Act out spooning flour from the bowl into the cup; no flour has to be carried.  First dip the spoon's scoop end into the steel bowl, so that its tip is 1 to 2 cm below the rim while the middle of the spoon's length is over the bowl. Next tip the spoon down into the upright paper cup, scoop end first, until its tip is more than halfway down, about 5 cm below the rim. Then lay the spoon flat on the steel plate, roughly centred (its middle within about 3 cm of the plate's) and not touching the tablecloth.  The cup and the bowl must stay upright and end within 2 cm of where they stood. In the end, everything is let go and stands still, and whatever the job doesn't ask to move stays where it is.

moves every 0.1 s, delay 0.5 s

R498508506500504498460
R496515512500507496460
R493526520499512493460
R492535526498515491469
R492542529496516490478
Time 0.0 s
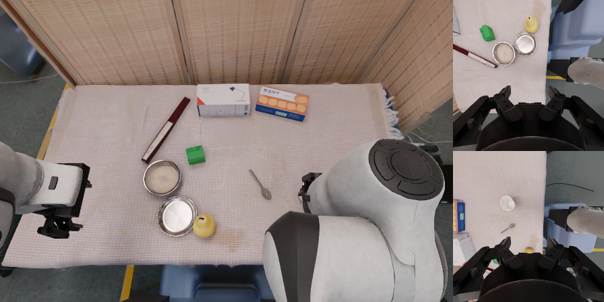C566 R538641273498600501496501400085e534557154 L412641279500600500499500400085e410556160

R494545530496517490488
R495544532495517490500
R495541534495518490500
R495539536495518490500
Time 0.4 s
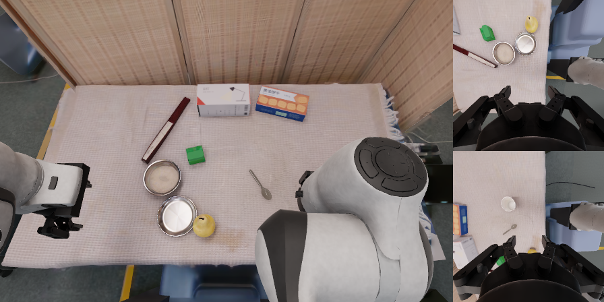C566 R536643276501600502489502401057e534556157 L412641279500600500499500400085e410556160

R493539537495518491500
R492540538495518491500
R492541538494517492500
R491542538494517492500
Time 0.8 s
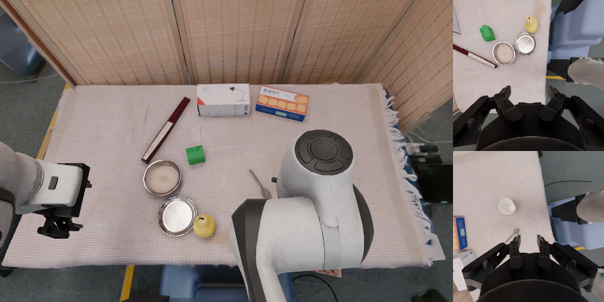C566 R533655283510599499473501404040e531551171 L412641279500600500499500400085e410556160

R491543538494518492500
R491543538493518492500
R490542536492518493500
R490542536491518493500
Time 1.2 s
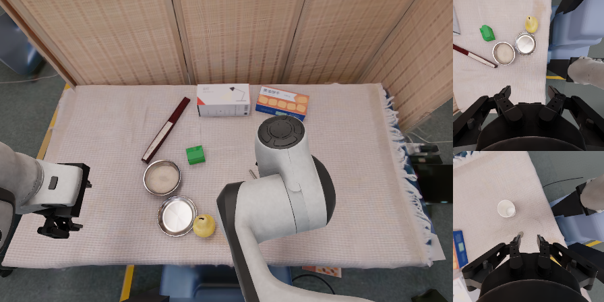C566 R530665290519598492457501410040e530549189 L412641279500600501499501400085e410556160

R490541535491518493500
R489541535491518492500
R488542535491518492500
R489542534491517492500
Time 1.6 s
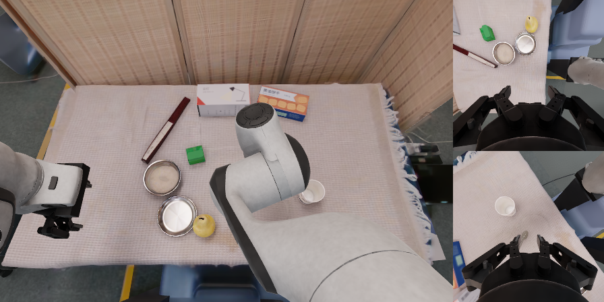C566 R527675299524596484442501419040e532551210 L412641279500600501499501400085e410556160

R491542533491516493500
R495533526493512494500
R497530522494509495500
R498526517496507495500
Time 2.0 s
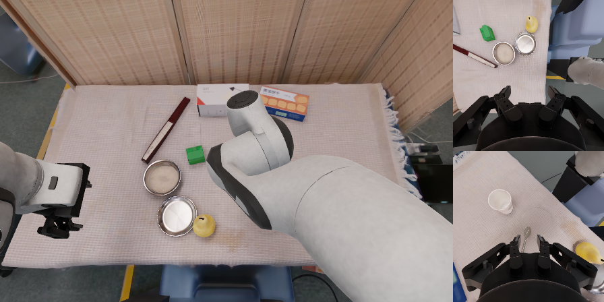C566 R524686307526593473429500430040e534558229 L412641279500600501499501400085e410556160

R498522515496506496500
R498520512497505496500
R499515510497504496500
R500514507498503497500
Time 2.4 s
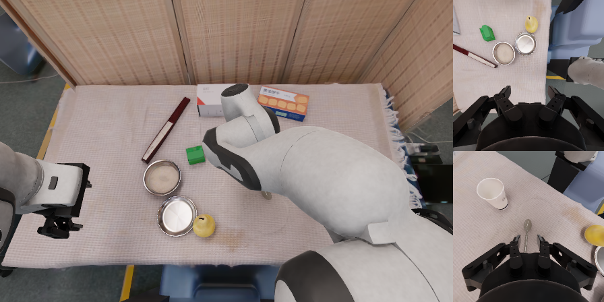C566 R521696314525590463419498441040e534568244 L412641279500600501499501400085e410556160

R500512506498502497500
R501512505498502497500
R501512504498502497500
R501513504498501497500
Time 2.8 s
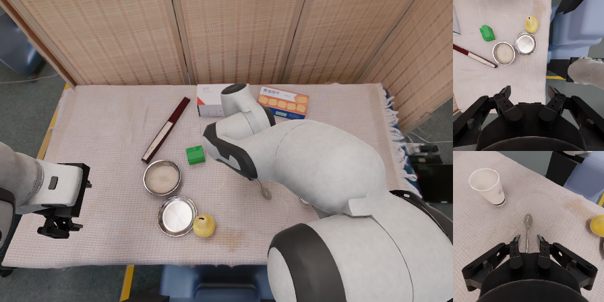C566 R520702317524588460416498446040e534574251 L412641279500600501499501400085e410556160

R501511503499501497500
R501508503499501497500
R501506503
R501504504
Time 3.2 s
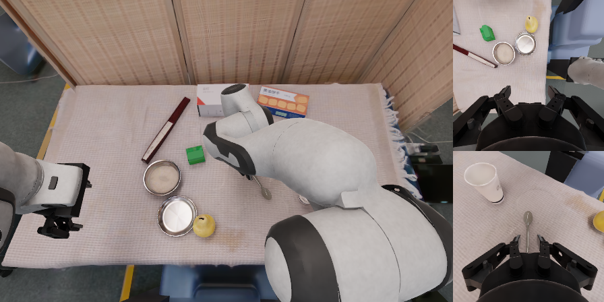C566 R519705318524588458415498447040e533577253 L412641279500600501499501400085e410556160

R501503504
R501503503
R502503502
R501503501
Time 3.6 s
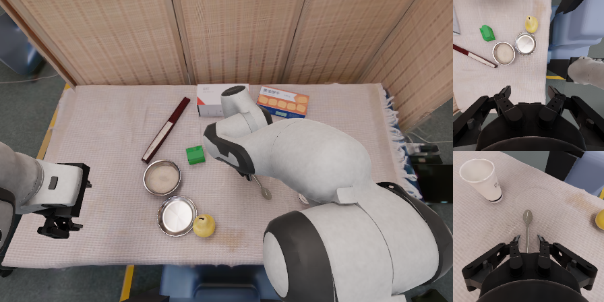C566 R519708318524587457414498448040e533579255 L412641279500600501499501400085e410556160

R501502501
hold
hold
hold
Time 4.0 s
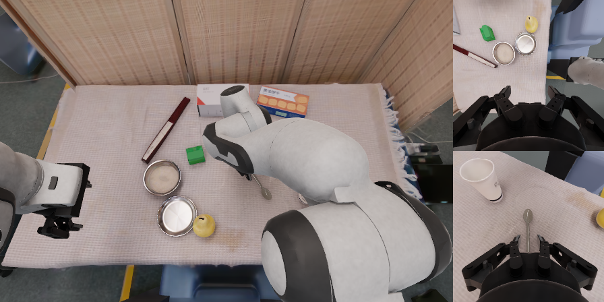C566 R519708319525587457414499449040e533579255 L412641279500600501499501400085e410556160

hold
hold
hold
hold
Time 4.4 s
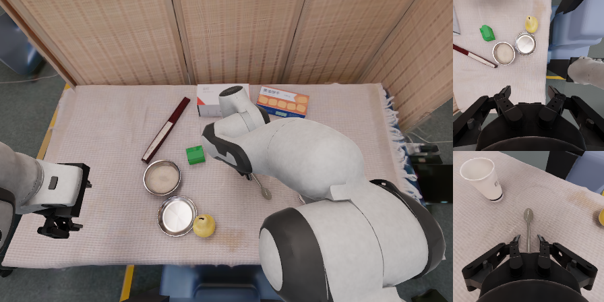C566 R519709319526586457414500449040e532580256 L412641279500600501499501400085e410556160

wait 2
R501503497500500500485
R502507495500500500485
R502507495500500500489
R503510493
R503511493
R503512493
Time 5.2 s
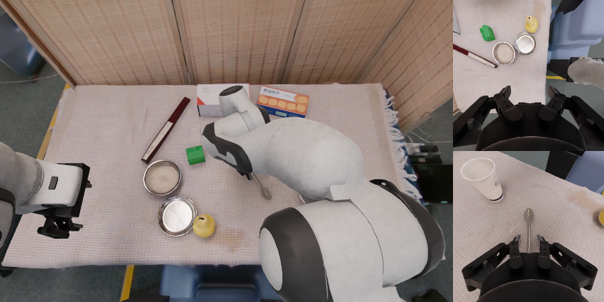C566 R520709320526586457414500449038e532581256 L412641279500600501499501400085e410556160

R502511495
R501511497
R500510499
R499510500
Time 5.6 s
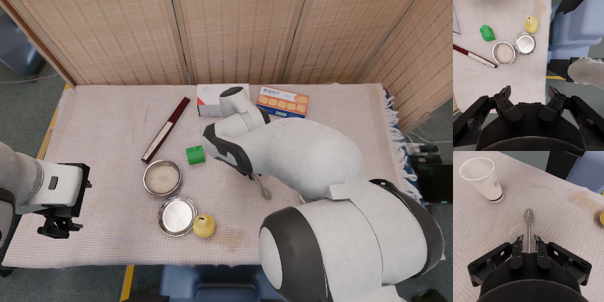C566 R520710319526586456414500449025e532581256 L412641279500600501499501400085e410556160

R499509500
R499508500
R500507500
R500506500
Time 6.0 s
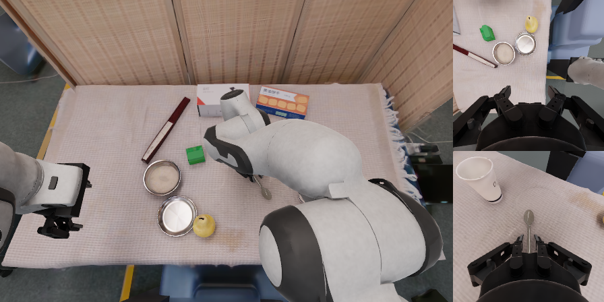C566 R521711317527585455414500449025e532581257 L412641279500600501499501400085e410556160

R500505500
R500503499
R500501499501500501475
R500501499501500501475
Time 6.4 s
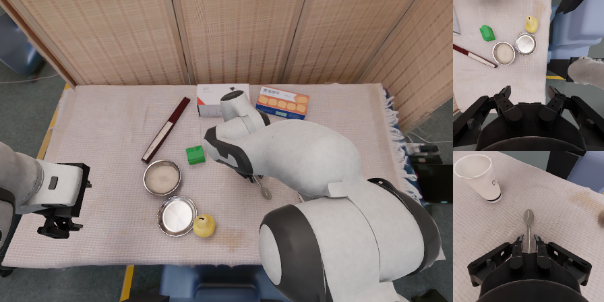C566 R521712317527585455414500449025e532582257 L412641279500600501499501400085e410556160

R500501499501500501479
R502500499500500500488
R503500499500500500493
R503500499500500500493
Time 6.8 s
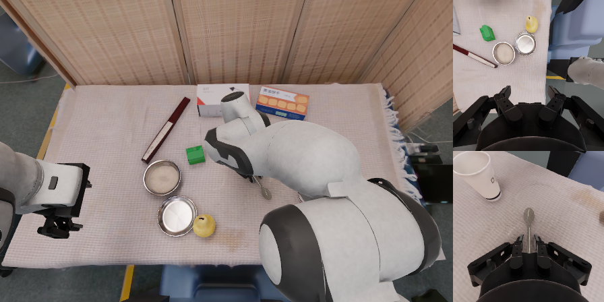C566 R521713318526586456414500449023e532582257 L412641279500600501499501400085e410556160

R503500499500500500493
R502500499
R502500499
R502500499
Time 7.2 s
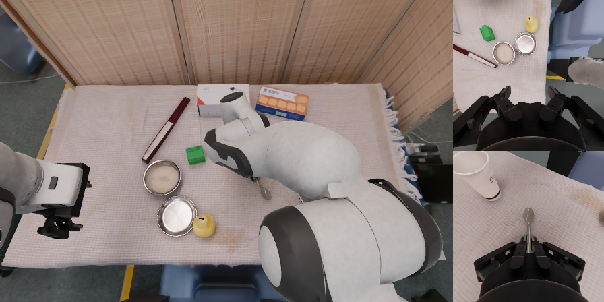C566 R520713317526587457414500448008e532581257 L412641279500600501499501400085e410556160

R502500499
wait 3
R501490499 L493499497
R500479499 L486499495
R496465500500499501493 L476498492
R491451501501499502493 L467497488
R488450500 L469497487
R476452498502497503493 L466497483
R464457497502496505493 L464497480
R453464496503496506493 L460498478
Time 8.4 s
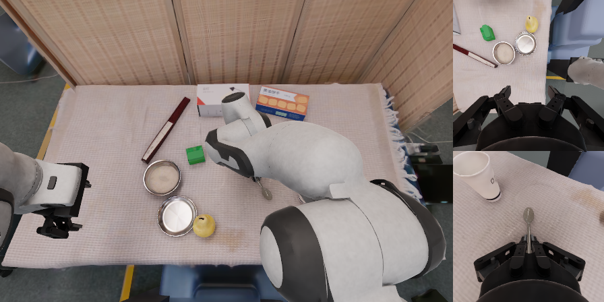C566 R521713317526587458414501449008e533580256 L411641279500600501500501400085e410556160

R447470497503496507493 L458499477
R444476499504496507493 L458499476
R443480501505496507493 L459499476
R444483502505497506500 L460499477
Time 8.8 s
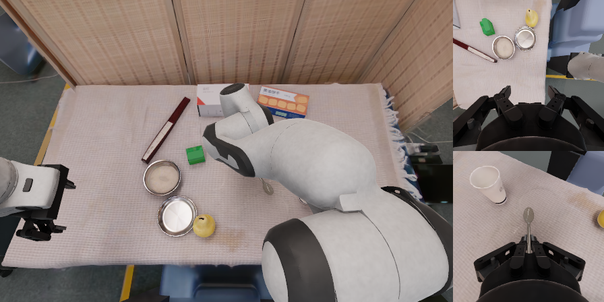C566 R520703320526589462415503448008e532575252 L403639278500600501501501400085e410557158

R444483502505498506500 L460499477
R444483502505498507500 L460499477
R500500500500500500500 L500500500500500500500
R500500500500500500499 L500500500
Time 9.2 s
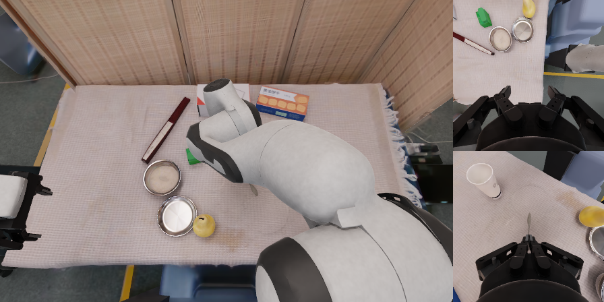C566 R507697321524592468417502444002e529572248 L391638273500600501501501400085e411559155

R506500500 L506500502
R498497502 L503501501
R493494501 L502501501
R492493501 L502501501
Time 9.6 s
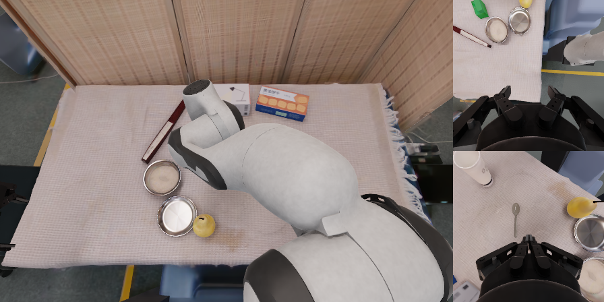C566 R494695322521594475420502440001e526571247 L380637269500600502501502400085e412560153

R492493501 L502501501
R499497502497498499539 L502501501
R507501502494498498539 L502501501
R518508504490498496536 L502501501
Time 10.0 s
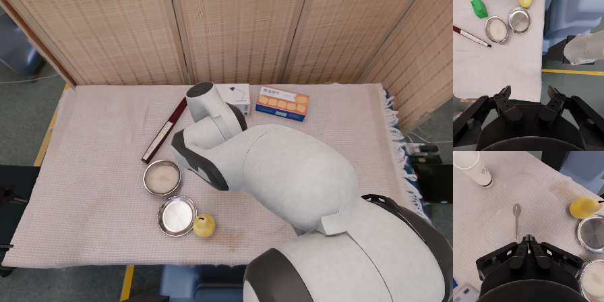C566 R497697321521594474419503442001e526571247 L380637269500600502500502400085e412561153

R525513506487498495526 L502501501
R521514508489499496517 L502500501
R516516509490499496508 L502500501
R511516508492499497500
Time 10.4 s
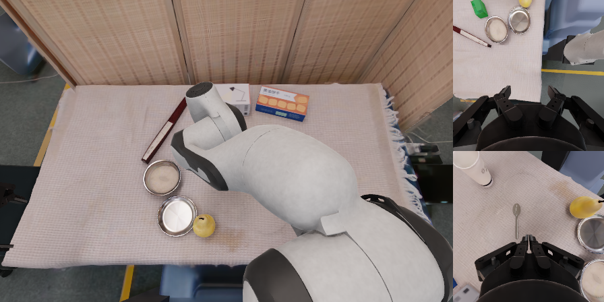C566 R497697321522594474419503441009e526571247 L380637269500600501500501400085e412561153

R508513507492498497500
R507511506493498497500
R505507506494499498500
R503506506495499498500
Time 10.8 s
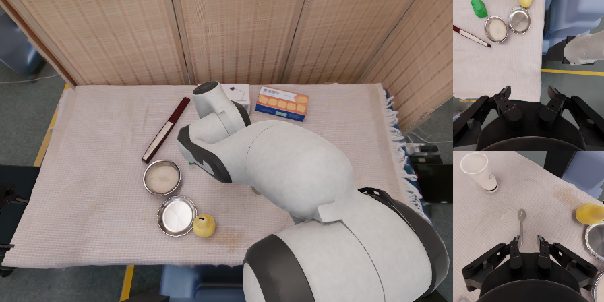C566 R504700321525591467419501441040e527575250 L380637269500600501501501400085e412560153

R501505506496499498500
R501505505497499498500
R500506505497498498500
R500505505497499498500
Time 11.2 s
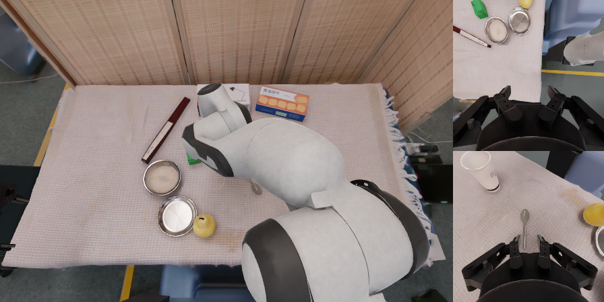C566 R507705322527589463420500440040e527579254 L381637269500600501501501400085e412560153

R500503505497499499500
R499500506
R499499505
R499497505
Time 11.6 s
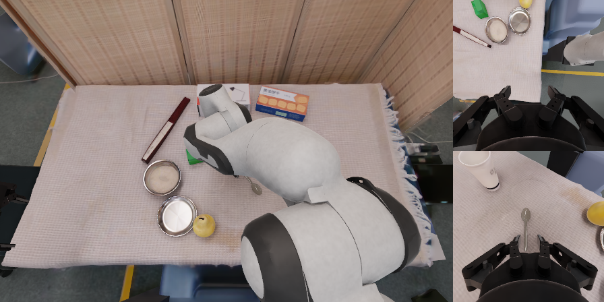C566 R508708322528588461420499440040e526581256 L381637269500600501501501400085e412560153

R499497505
R499498504
R499499503
hold
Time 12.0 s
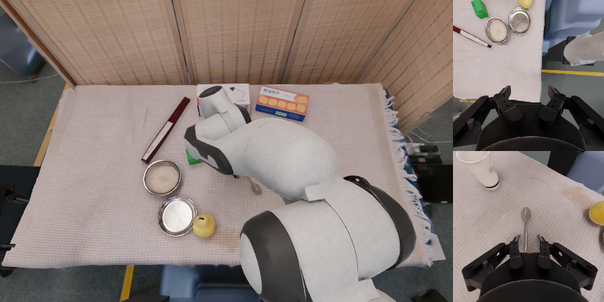C566 R508709322528587461420499440040e526583257 L381637269500600501501501400085e412560153

hold
hold
hold
hold
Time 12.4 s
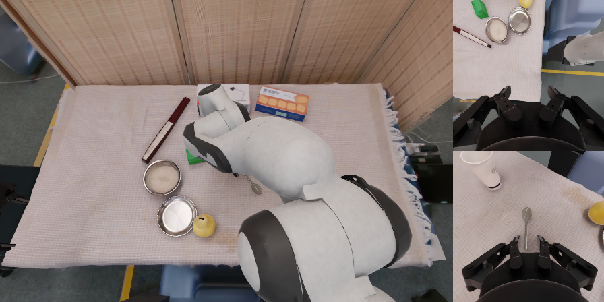C566 R508708323529587460420499440040e526583257 L381637269500600501501501400085e412560153

hold
hold
hold
hold
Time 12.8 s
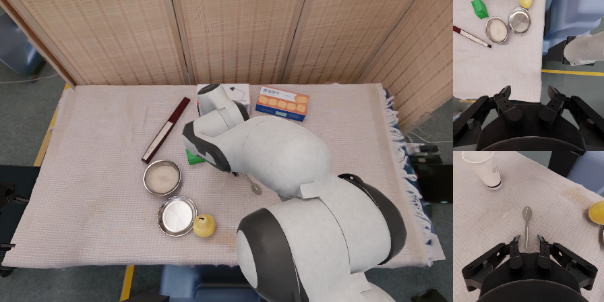C566 R507709323530586459420499440040e525584258 L381637269500600501501501400085e412560153

hold
R501502497500500500485
R503505495500500500485
R503505494500500500489
R504507493
R504509492
R503508493
R502508495
R501508497
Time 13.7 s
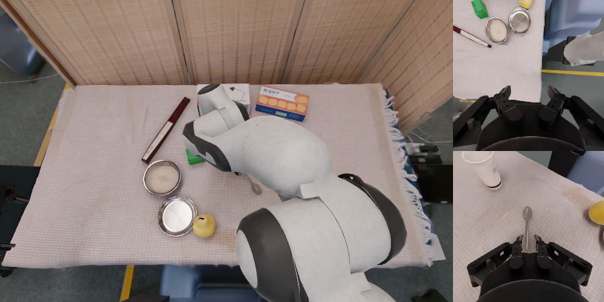C566 R508709323530586459420499440026e525585258 L381637269500600501501501400085e412560153

R501509498
R500510498
R500510499
R500509499
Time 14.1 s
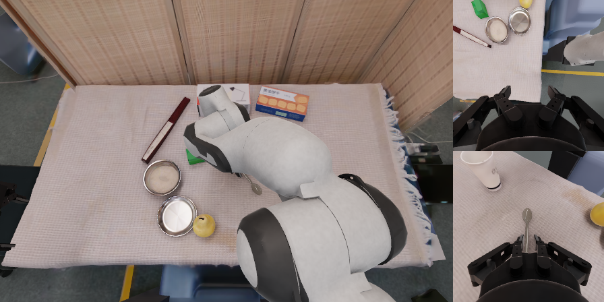C566 R509710322530586458420499440025e525585258 L381637269500600501501501400085e412560153

R500507499
R500507500
R500506500
R500506500
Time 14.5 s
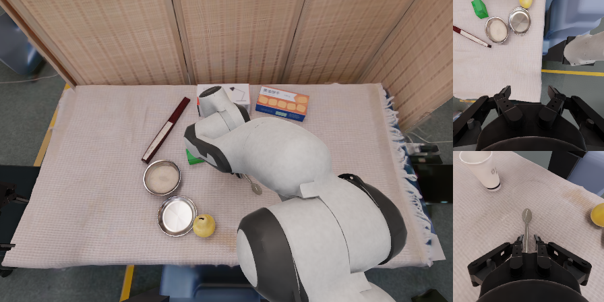C566 R509711321530585458420498440025e525585258 L381637269500600501501501400085e412560153

R500505499502500501475
R501502499501500500475
R501499499501500500479
R501497500501500500488
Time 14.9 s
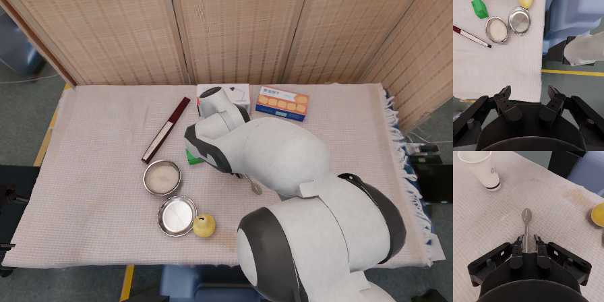C566 R509711321530585458420498440025e525585258 L381637269500600501501501400085e412560153

R501497500501500500493
R501497500501500500493
R501497500501500500493
R501497500
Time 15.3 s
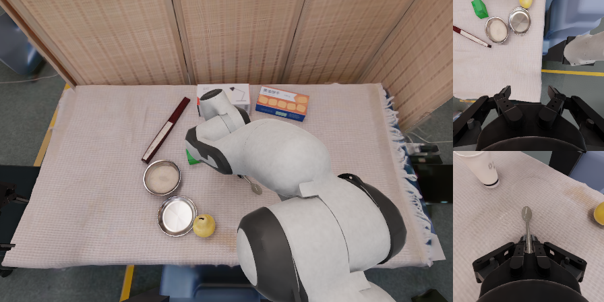C566 R509713321530586459420498439010e525585258 L381637269500600501501501400085e412560153

R501497499
R501497499
R501498499
R501498499
hold
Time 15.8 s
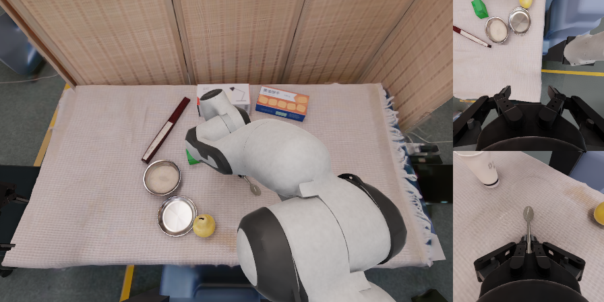C566 R509713321529586459420498439008e525585258 L381637269500600501501501400085e412560153

hold
hold
hold
R500490500
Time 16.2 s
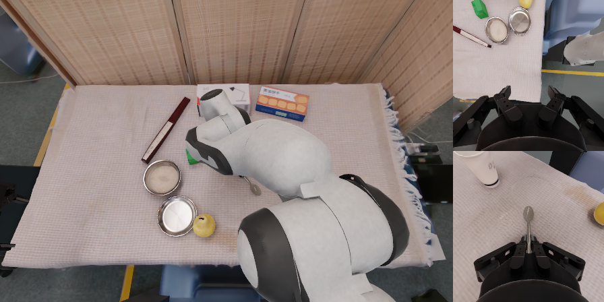C566 R509712321529587460420499439008e526584258 L381637269500600501501501400085e412560153

R500479500
R495462500501500500493
R490448499501499501493
R478448497502498503493
R468453496503496505493
R459466494503496506493
R455477494503496507493
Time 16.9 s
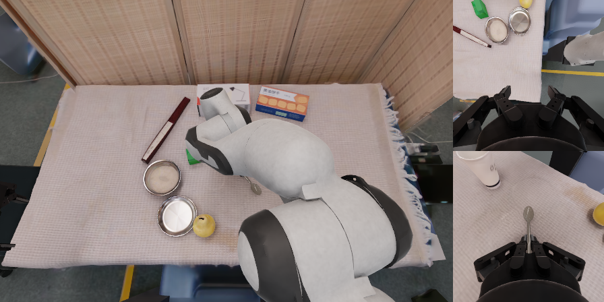C566 R509710322529587461420499439008e526582257 L381637269500600501501501400085e412560153

R452486495504496507493
R450491498504496508493
R449493499505497508493
R449494500505497508493
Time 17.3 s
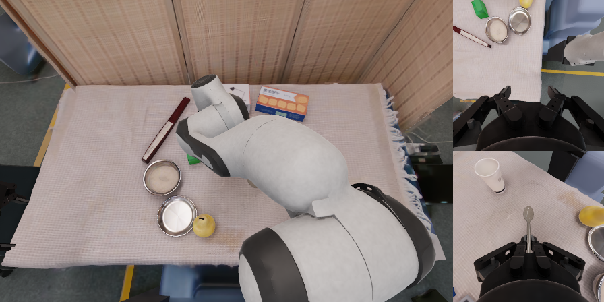C566 R504696324529590467422502437008e525576251 L381637269500600501501501400085e412560153

R449493501505497508493
R449493501505498508493
R448492501505498508493
R448492501505498508493
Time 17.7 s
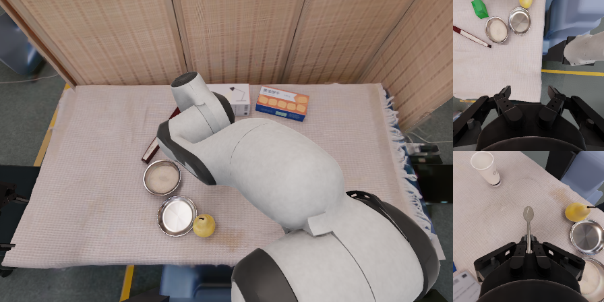C566 R491690324526593473426501433008e523572247 L381637269500600501501501400085e412560153

R448492502505498508493
R448492502504498508493
R447492503504498508493
R447492504504497509493
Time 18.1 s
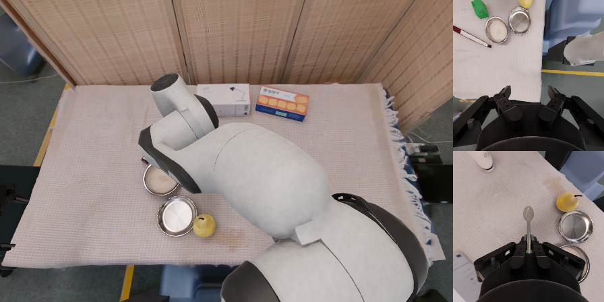C566 R477689324521596481429501429008e520572246 L381637269500600501501501400085e412560153

R446492506504497509493
R445492506504497509493
R445493506504498509493
R444494507504498509493
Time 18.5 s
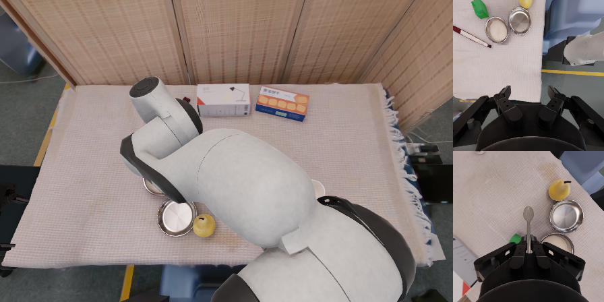C566 R463686324515598488433501426008e517571244 L381637269500600501501501400085e412560153

R443496507503498509493
R442498508503497510493
R443504508503497510493
R447509508502498509493
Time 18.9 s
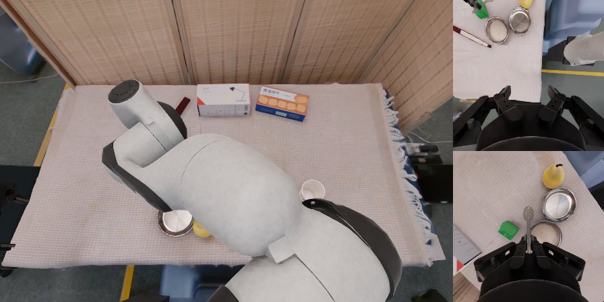C566 R449683324509600495437502423008e514571243 L381637269500600501501501400085e412560153

R458511507501499508493
R469517506500500506493
R478521506499500505493
R483522506499500503493
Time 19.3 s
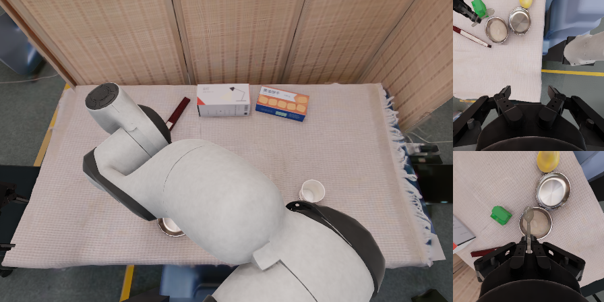C566 R435680324501600502440502420008e511572243 L381637269500600501501501400085e412560153

R485521506
R487519505
R489516506
R491515506
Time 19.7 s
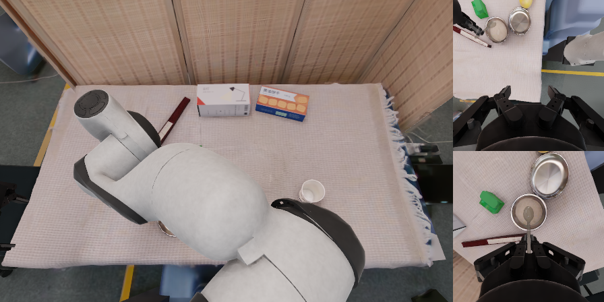C566 R426682324495600505442501418008e508574244 L381637269500600501501501400085e412560153

R492515507
R493516507
R494514507
R494512507
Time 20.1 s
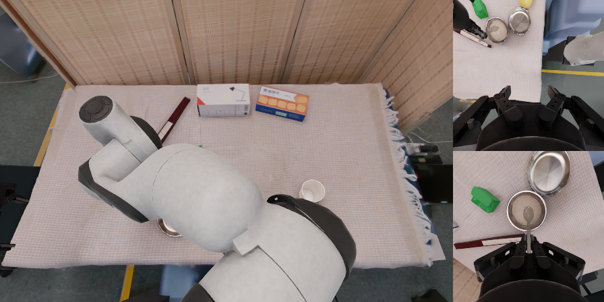C566 R424687323494600504443500418008e507576246 L381637269500600501501501400085e412560153

R494509507
R494507506
R494506506
R494506506
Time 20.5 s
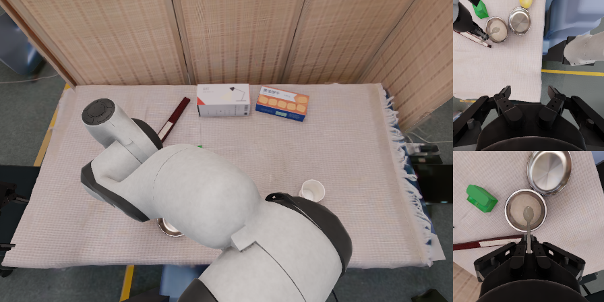C566 R424689323493600504443499418008e507577246 L381637269500600501501501400085e412560153

R494506506
R494505506
R496503505
R498501503
hold
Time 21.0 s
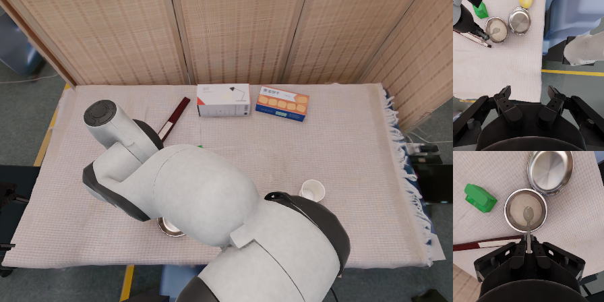C566 R424690323493600504443499418008e507578247 L381637269500600501501501400085e412560153

hold
R501498499
R501499498
R501499498
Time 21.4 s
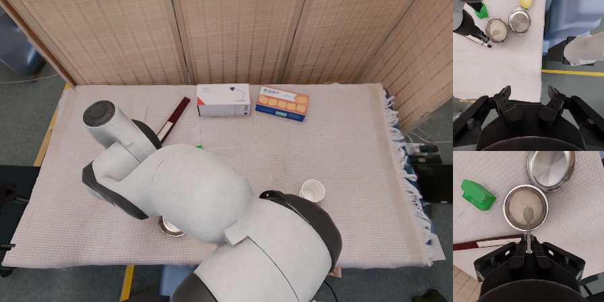C566 R422692325493600504442499418008e505580248 L381637269500600501501501400085e412560153

R502499498
R502499498
R502499498
R502499498
R502499498
R502502498
R502505498
R501507498
R501506498
R501506498
R501505499
R501504499
R501504499
R501503499
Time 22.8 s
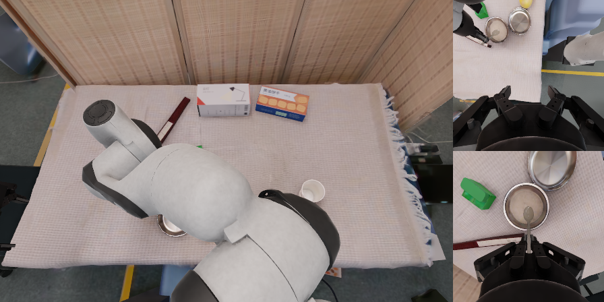C566 R422692325493600504442499418008e505580248 L381637269500600501501501400085e412560153

R500502499
hold
hold
hold
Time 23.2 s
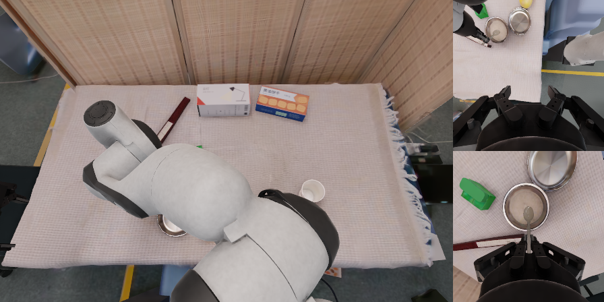C566 R422693325493600504442499418008e505580248 L381637269500600501501501400085e412560153

hold
R500489501
R500479501
R509466500501500502493
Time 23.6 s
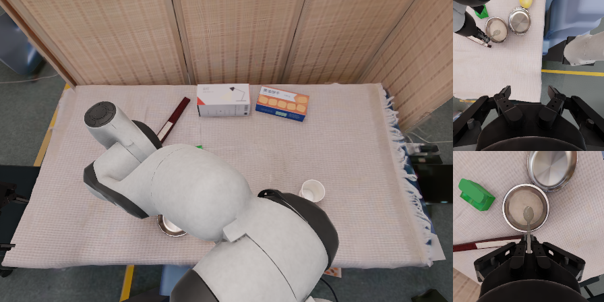C566 R422693324493600504442499418008e505580248 L381637269500600501501501400085e412560153

R518456498501500502493
R532457493501500503493
R542463487500500504493
R549473483500499505493
R551481481501498505493
R551485480501498506493
R550487479501498506493
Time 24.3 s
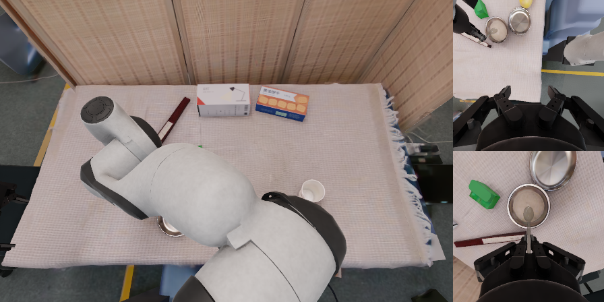C566 R424687327492599507442501419008e507577246 L381637269500600501501501400085e412560153

R549486479501498506493
R549485480502498505493
R548485480502498505493
R548485480503498505493
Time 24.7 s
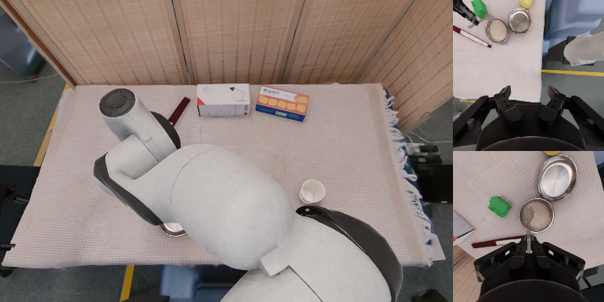C566 R437679327490599509441501419008e514568240 L381637269500600501501501400085e412560153

R548485481503498505493
R548486481503498505493
R548486482503498505493
R547487483503498505493
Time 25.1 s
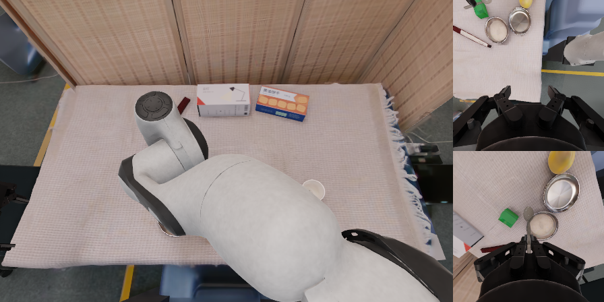C566 R451677325485598511441500419008e521562233 L381637269500600501501501400085e412560153

R547487483504498505493
R547488483504498504493
R546488483504498504493
R546488484504498504493
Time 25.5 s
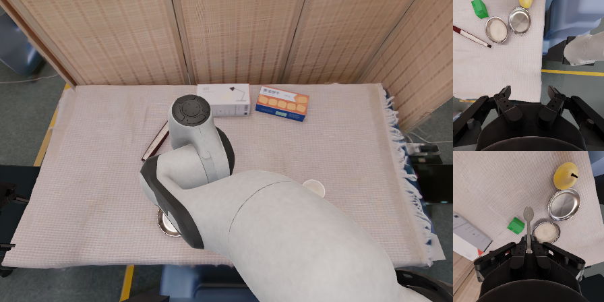C566 R465674323481597513441499419008e526556225 L381637269500600501501501400085e412560153

R546488485505498504493
R547488486505498504493
R547489486504498504493
R547489485504498504493
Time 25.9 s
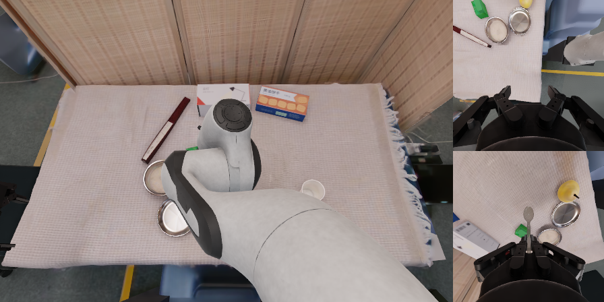C566 R480671321476596515441498419008e528553217 L381637269500600501501501400085e412560153

R545489485503498505493
R544488484503498505493
R543488484503498505493
R542488484503497505493
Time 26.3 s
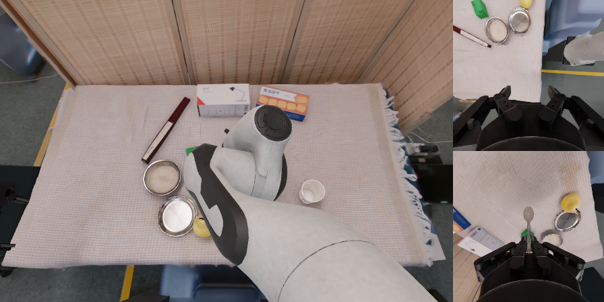C566 R494668319473594519441499419008e530550209 L381637269500600501501501400085e412560153

R541488484503497506493
R540488485503497506493
R540488485503497507493
R540488486503497507493
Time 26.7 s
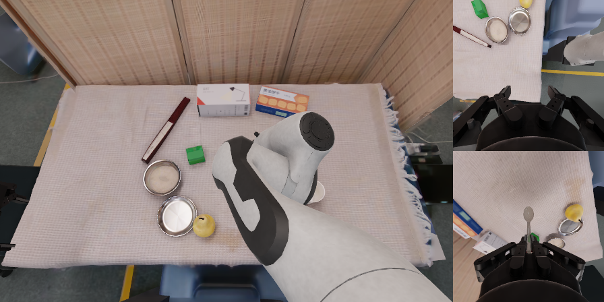C566 R509666318470593522440500420008e531549203 L381637269500600501501501400085e412560153

R539488487503497507493
R539488488504498507493
R538488488504498507493
R537488489505497507493
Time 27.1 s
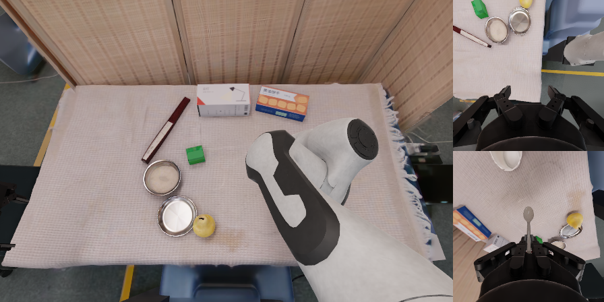C566 R524664315467591525440500420008e533549199 L381637269500600501501501400085e412560153

R536493490505497507493
R535498492505497507493
R527511495504497506493
R520524497503497506493
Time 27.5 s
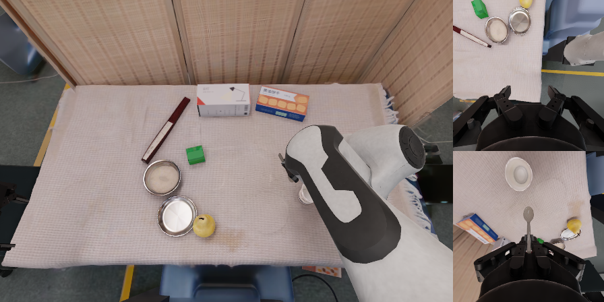C566 R539662313464589526440499420008e535548197 L381637269500600501501501400085e412560153

R509535499502497505493
R503541500502497504493
R500532503502497503493
R500529503502498502493
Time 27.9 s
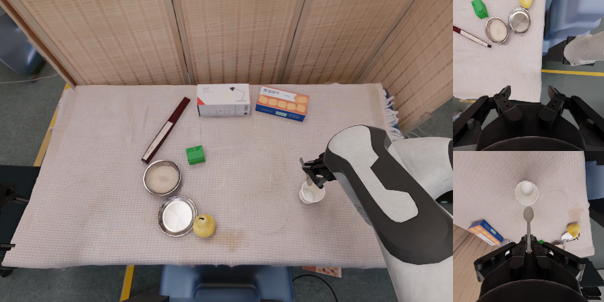C566 R552661309461587529440500420008e537548197 L381637269500600501501501400085e412560153

R501524504503498501493
R501521505503499501493
R500519504503499501493
R499514504503499501493
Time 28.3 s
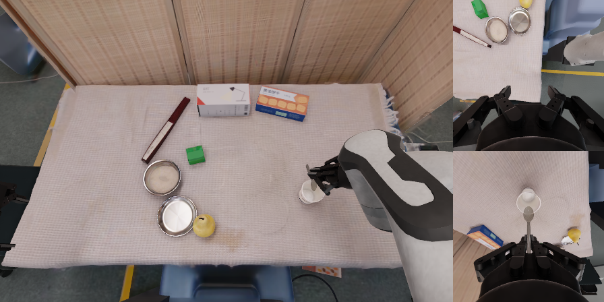C566 R557670307458586529441498419008e540549202 L381637269500600501501501400085e412560153

R499511505503499501493
R499510505503499501493
R499510505503499501493
R499510505503499501493
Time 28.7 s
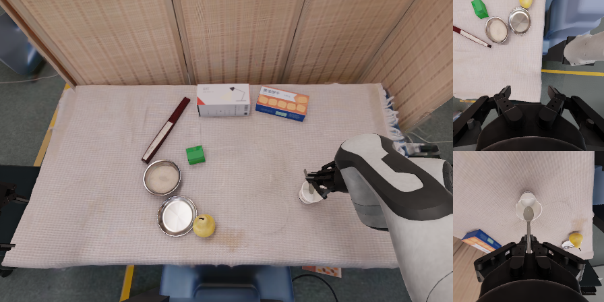C566 R557678307457586528441497419008e542550207 L381637269500600501501501400085e412560153

R499511505503499501493
R499510505503499501493
R498507505503499501493
R498505506503499501493
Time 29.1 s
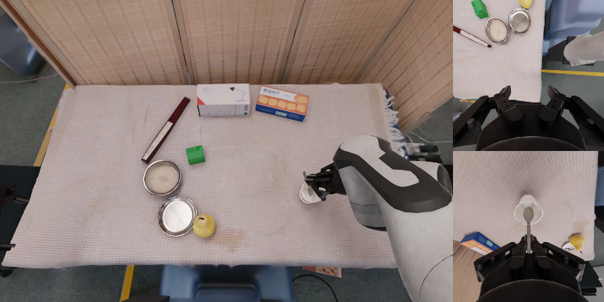C566 R558681306457586528441497419008e543551210 L381637269500600501501501400085e412560153

R498502506503499501493
R498501507504499501493
R498501507504499501493
R498501507503499501493
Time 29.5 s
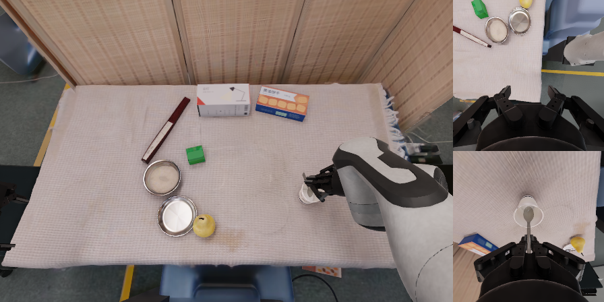C566 R558684306457586528441497419008e543551212 L381637269500600501501501400085e412560153

R499501505
R499501505
R499500505
R499500504
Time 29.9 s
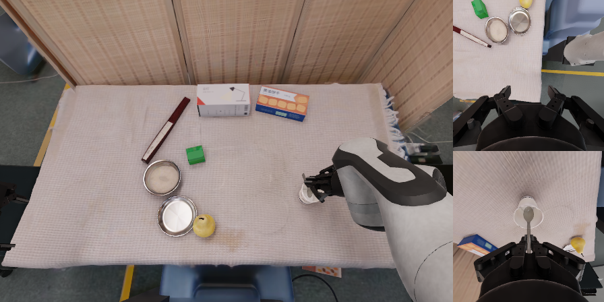C566 R558684306457586528441497419008e544552213 L381637269500600501501501400085e412560153

R499500502
hold
hold
hold
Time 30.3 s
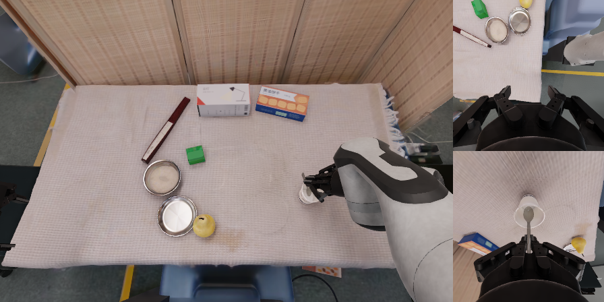C566 R558685307456585530442499419008e544552213 L381637269500600501501501400085e412560153

hold
hold
hold
R499488500
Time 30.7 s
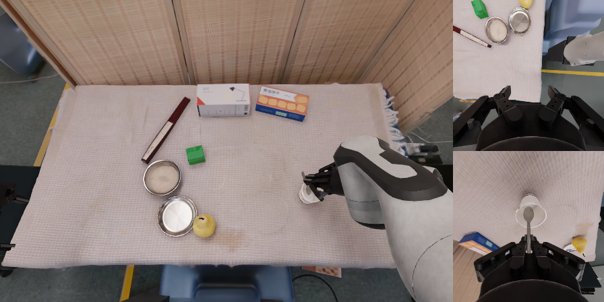C566 R558685308456585530442499418008e544552213 L381637269500600501501501400085e412560153

R498478501
R497461502
R494447501
R492438499
R491435496
R481445493497496498493
R472456491495493495493
R461473489493490493493
R454485488491488491493
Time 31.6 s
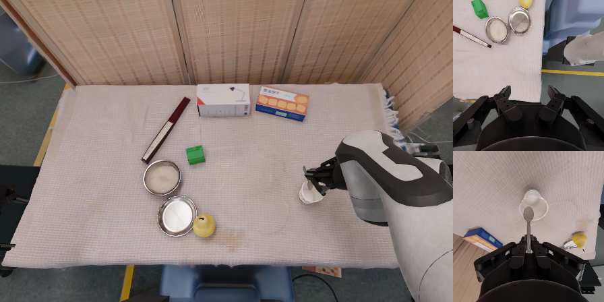C566 R557677310456585531442500418008e542551209 L381637269500600501501501400085e412560153

R452495487491487490493
R453501486491487489493
R455504485492487489493
R458504485493488488493
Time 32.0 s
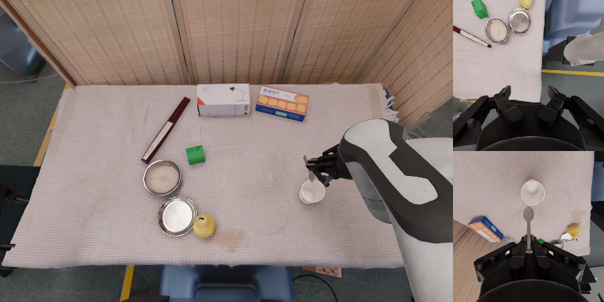C566 R552661312457586529446501416008e538549200 L381637269500600501501501400085e412560153

R459505484493488487493
R461505484494488487493
R461505485495488486493
R462505486496488486493
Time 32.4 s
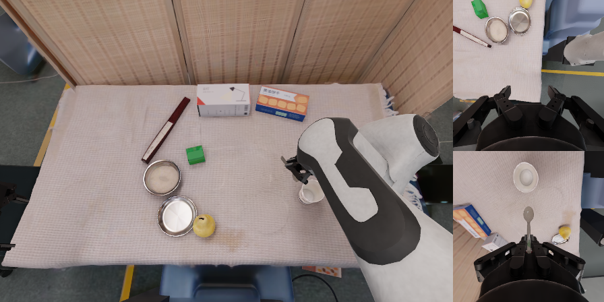C566 R536659311462591518458501409008e535548197 L381637269500600501501501400085e412560153

R463505486497488485493
R464505487497488485493
R464506488498488485493
R464507489499488485493
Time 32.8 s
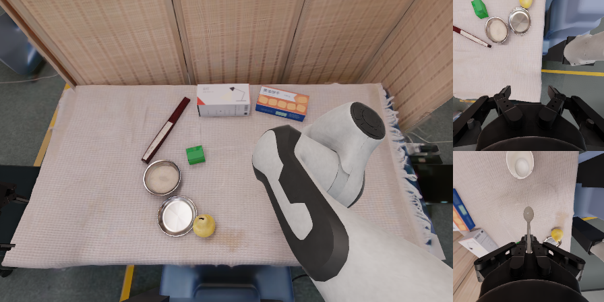C566 R521662307470595508472499404007e532549197 L381637269500600501501501400085e412560153

R464509489499488485493
R465510490499488485493
R465511490500488485493
R465511491500487485493
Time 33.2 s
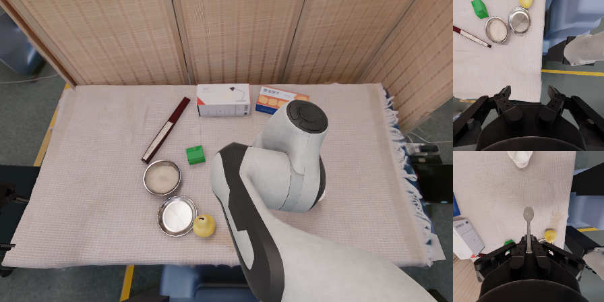C566 R507664303481598501487499401008e530549196 L381637269500600501501501400085e412560153

R465512490501487485493
R465512490501487485493
R465512489502487485493
R466512489502487484493
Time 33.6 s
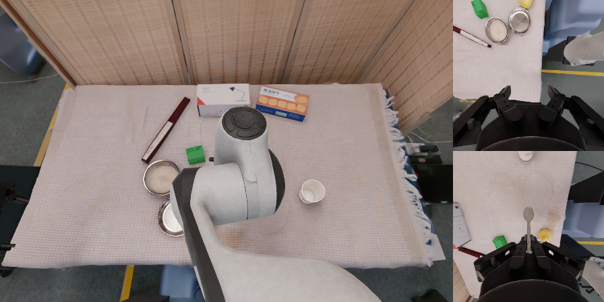C566 R493666298494600499502499400008e527549197 L381637269500600501501501400085e412560153

R467512489502487484493
R467512489503487484493
R467512489504487484493
R468513490505487483493
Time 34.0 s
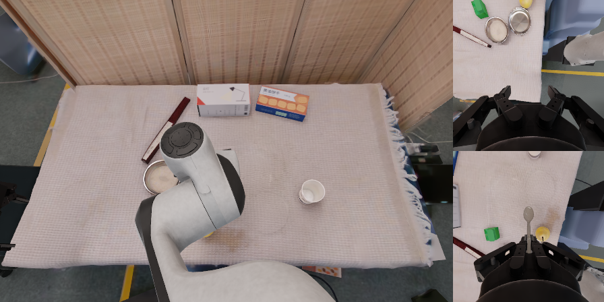C566 R480669294506600501518500402008e525550200 L381637269500600501501501400085e412560153

R468514490506487483493
R467515491507486483493
R469519493507487484493
R471523494508487485493
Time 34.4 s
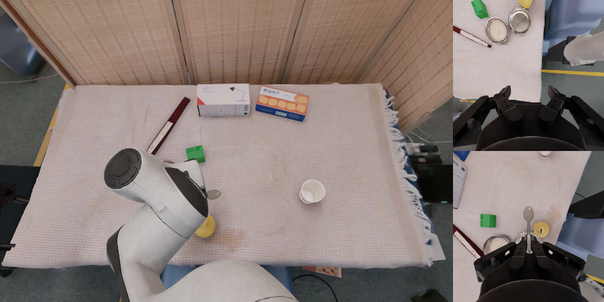C566 R467672288518598507534501406008e522551206 L381637269500600501501501400085e412560153

R478531498508490487493
R484538501507492489493
R493544506506496492493
R501545511504499494493
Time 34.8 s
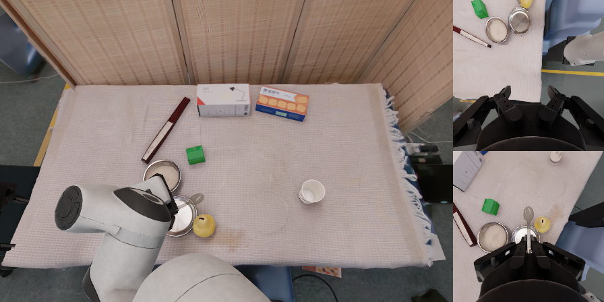C566 R455677282530594517550500413008e519553213 L381637269500600501501501400085e412560153

R506535514504501495493
R507530515504502497493
R505525515505502498493
R504521513505501498493
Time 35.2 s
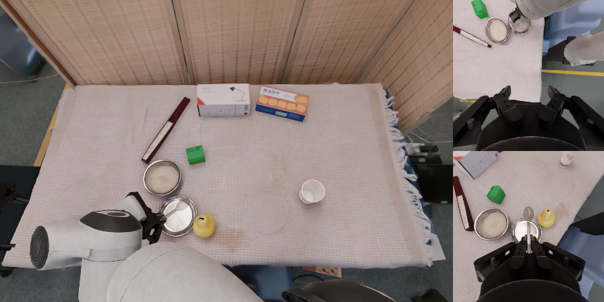C566 R446685277535590526561499421008e513558223 L381637269500600501501501400085e412560153

R503519512505501498493
R503514512505501499493
R503512512505501499493
R503510513505501499493
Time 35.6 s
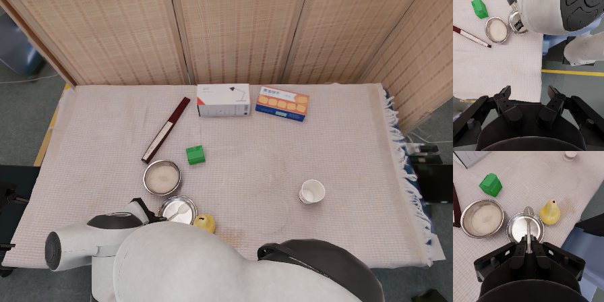C566 R446697277538589526562497421008e509564231 L381637269500600501501501400085e412560153

R504510513505500499493
R504510513505500499493
R504511512505500499493
R504510512505501499493
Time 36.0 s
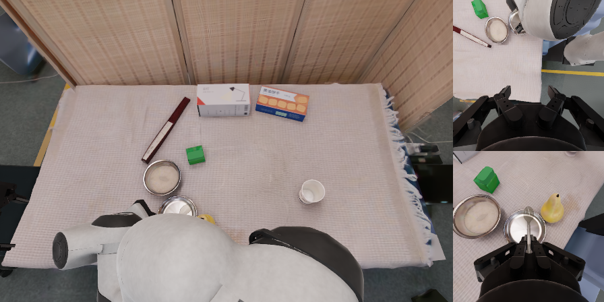C566 R446703277539589526561496421008e507567235 L381637269500600501501501400085e412560153

R503507512505501499493
R503504512505501499493
R503502513505500499493
R504500513505500499493
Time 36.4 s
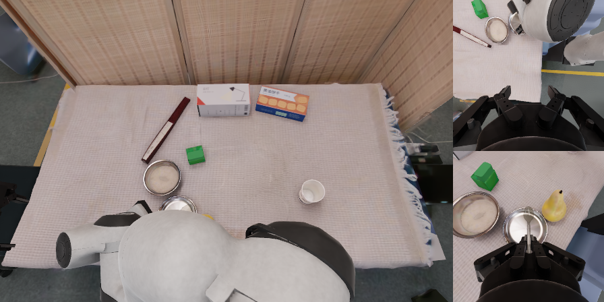C566 R446705277539588526561496421008e506569236 L381637269500600501501501400085e412560153

R505500513506500499493
R505500513506500499493
R505500510504500499493
R503500506
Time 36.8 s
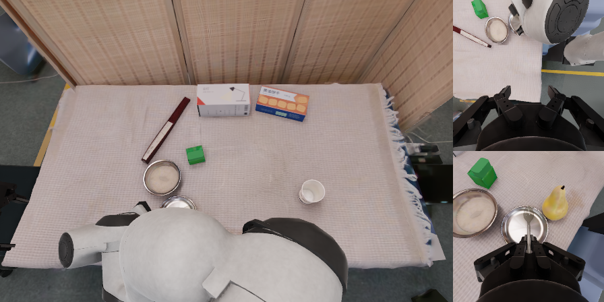C566 R445707277539588526561496421008e505570237 L381637269500600501501501400085e412560153

R501499503
hold
hold
R500499500500500500533
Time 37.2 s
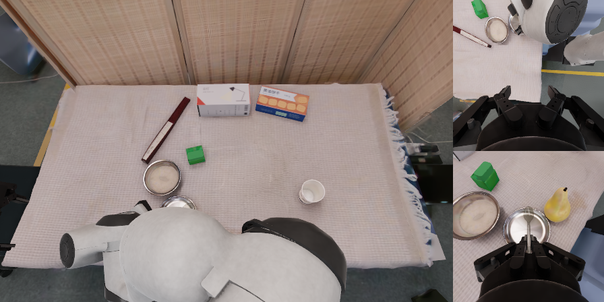C566 R446708279539587528561498421007e505570238 L381637269500600501501501400085e412560153

R501499500500500500533
R499492499500500500530
R497485497500500500521
R494471495500500500512
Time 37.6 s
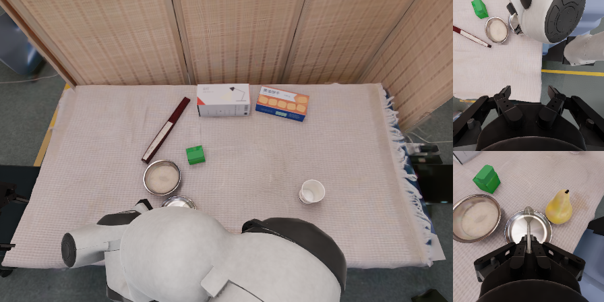C566 R446708280539587530561499421007e505570238 L381637269500600501501501400085e412560153

R492458491
R492449488
R494445486
R498452487
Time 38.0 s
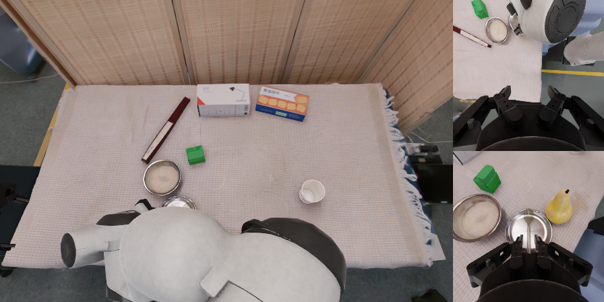C566 R446707280539587530561500421032e505570237 L381637269500600501501501400085e412560153

R501461488
R505475490498500498500
R507486491497500498500
R509493492497500497500
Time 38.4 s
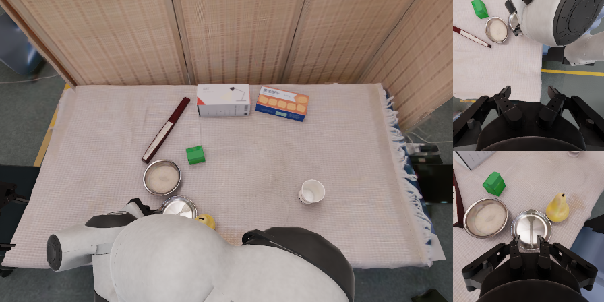C566 R442699280538587531561502421040e505567234 L381637269500600501501501400085e412560153

R509496491496500497500
R509496491496500497500
R508496491496500498500
R507496493497500498500
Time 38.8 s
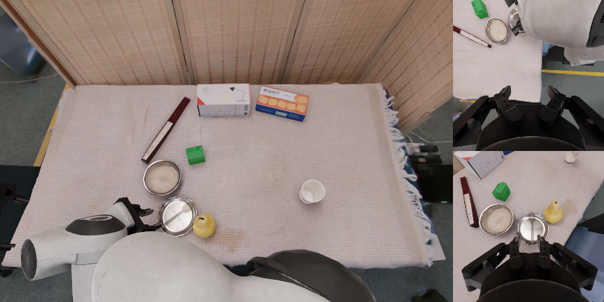C566 R439689278537587532561504421040e507563228 L381637269500600501501501400085e412560153

R505496496
R504496498
R503498499
R502499499
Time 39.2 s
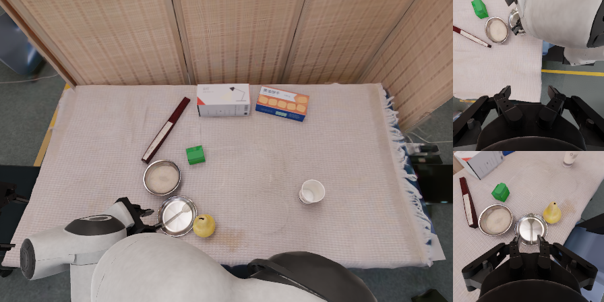C566 R440689278538587531561502421040e507562227 L381637269500600501501501400085e412560153

hold
hold
hold
hold
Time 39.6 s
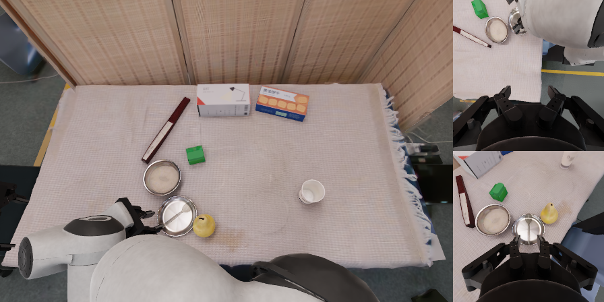C566 R441687277540587529561499421040e508562227 L381637269500600501501501400085e412560153

hold
hold
hold
hold
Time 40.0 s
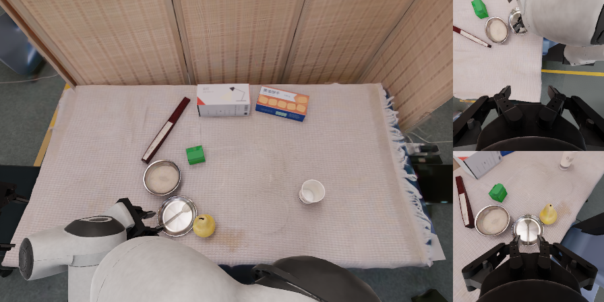C566 R442687276540587530561499421040e508561226 L381637269500600501501501400085e412560153

hold
hold
hold
hold
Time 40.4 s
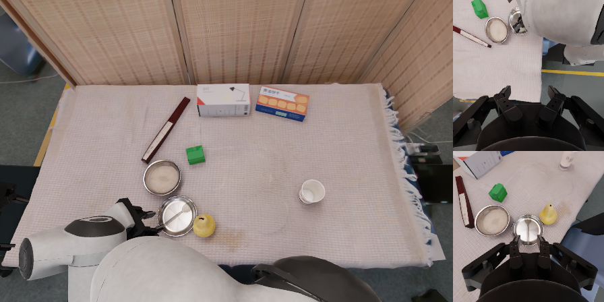C566 R442687276540587529561499421040e508561226 L381637269500600501501501400085e412560153

hold
hold
hold
hold
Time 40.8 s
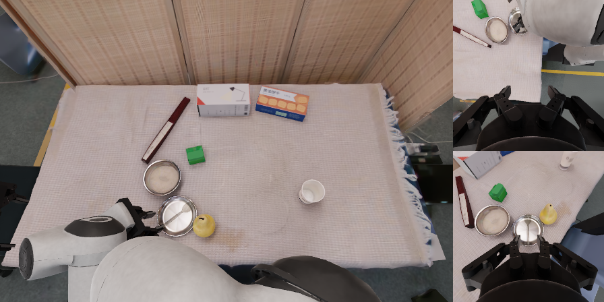C566 R442687276540587529561499421040e508561226 L381637269500600501501501400085e412560153

done
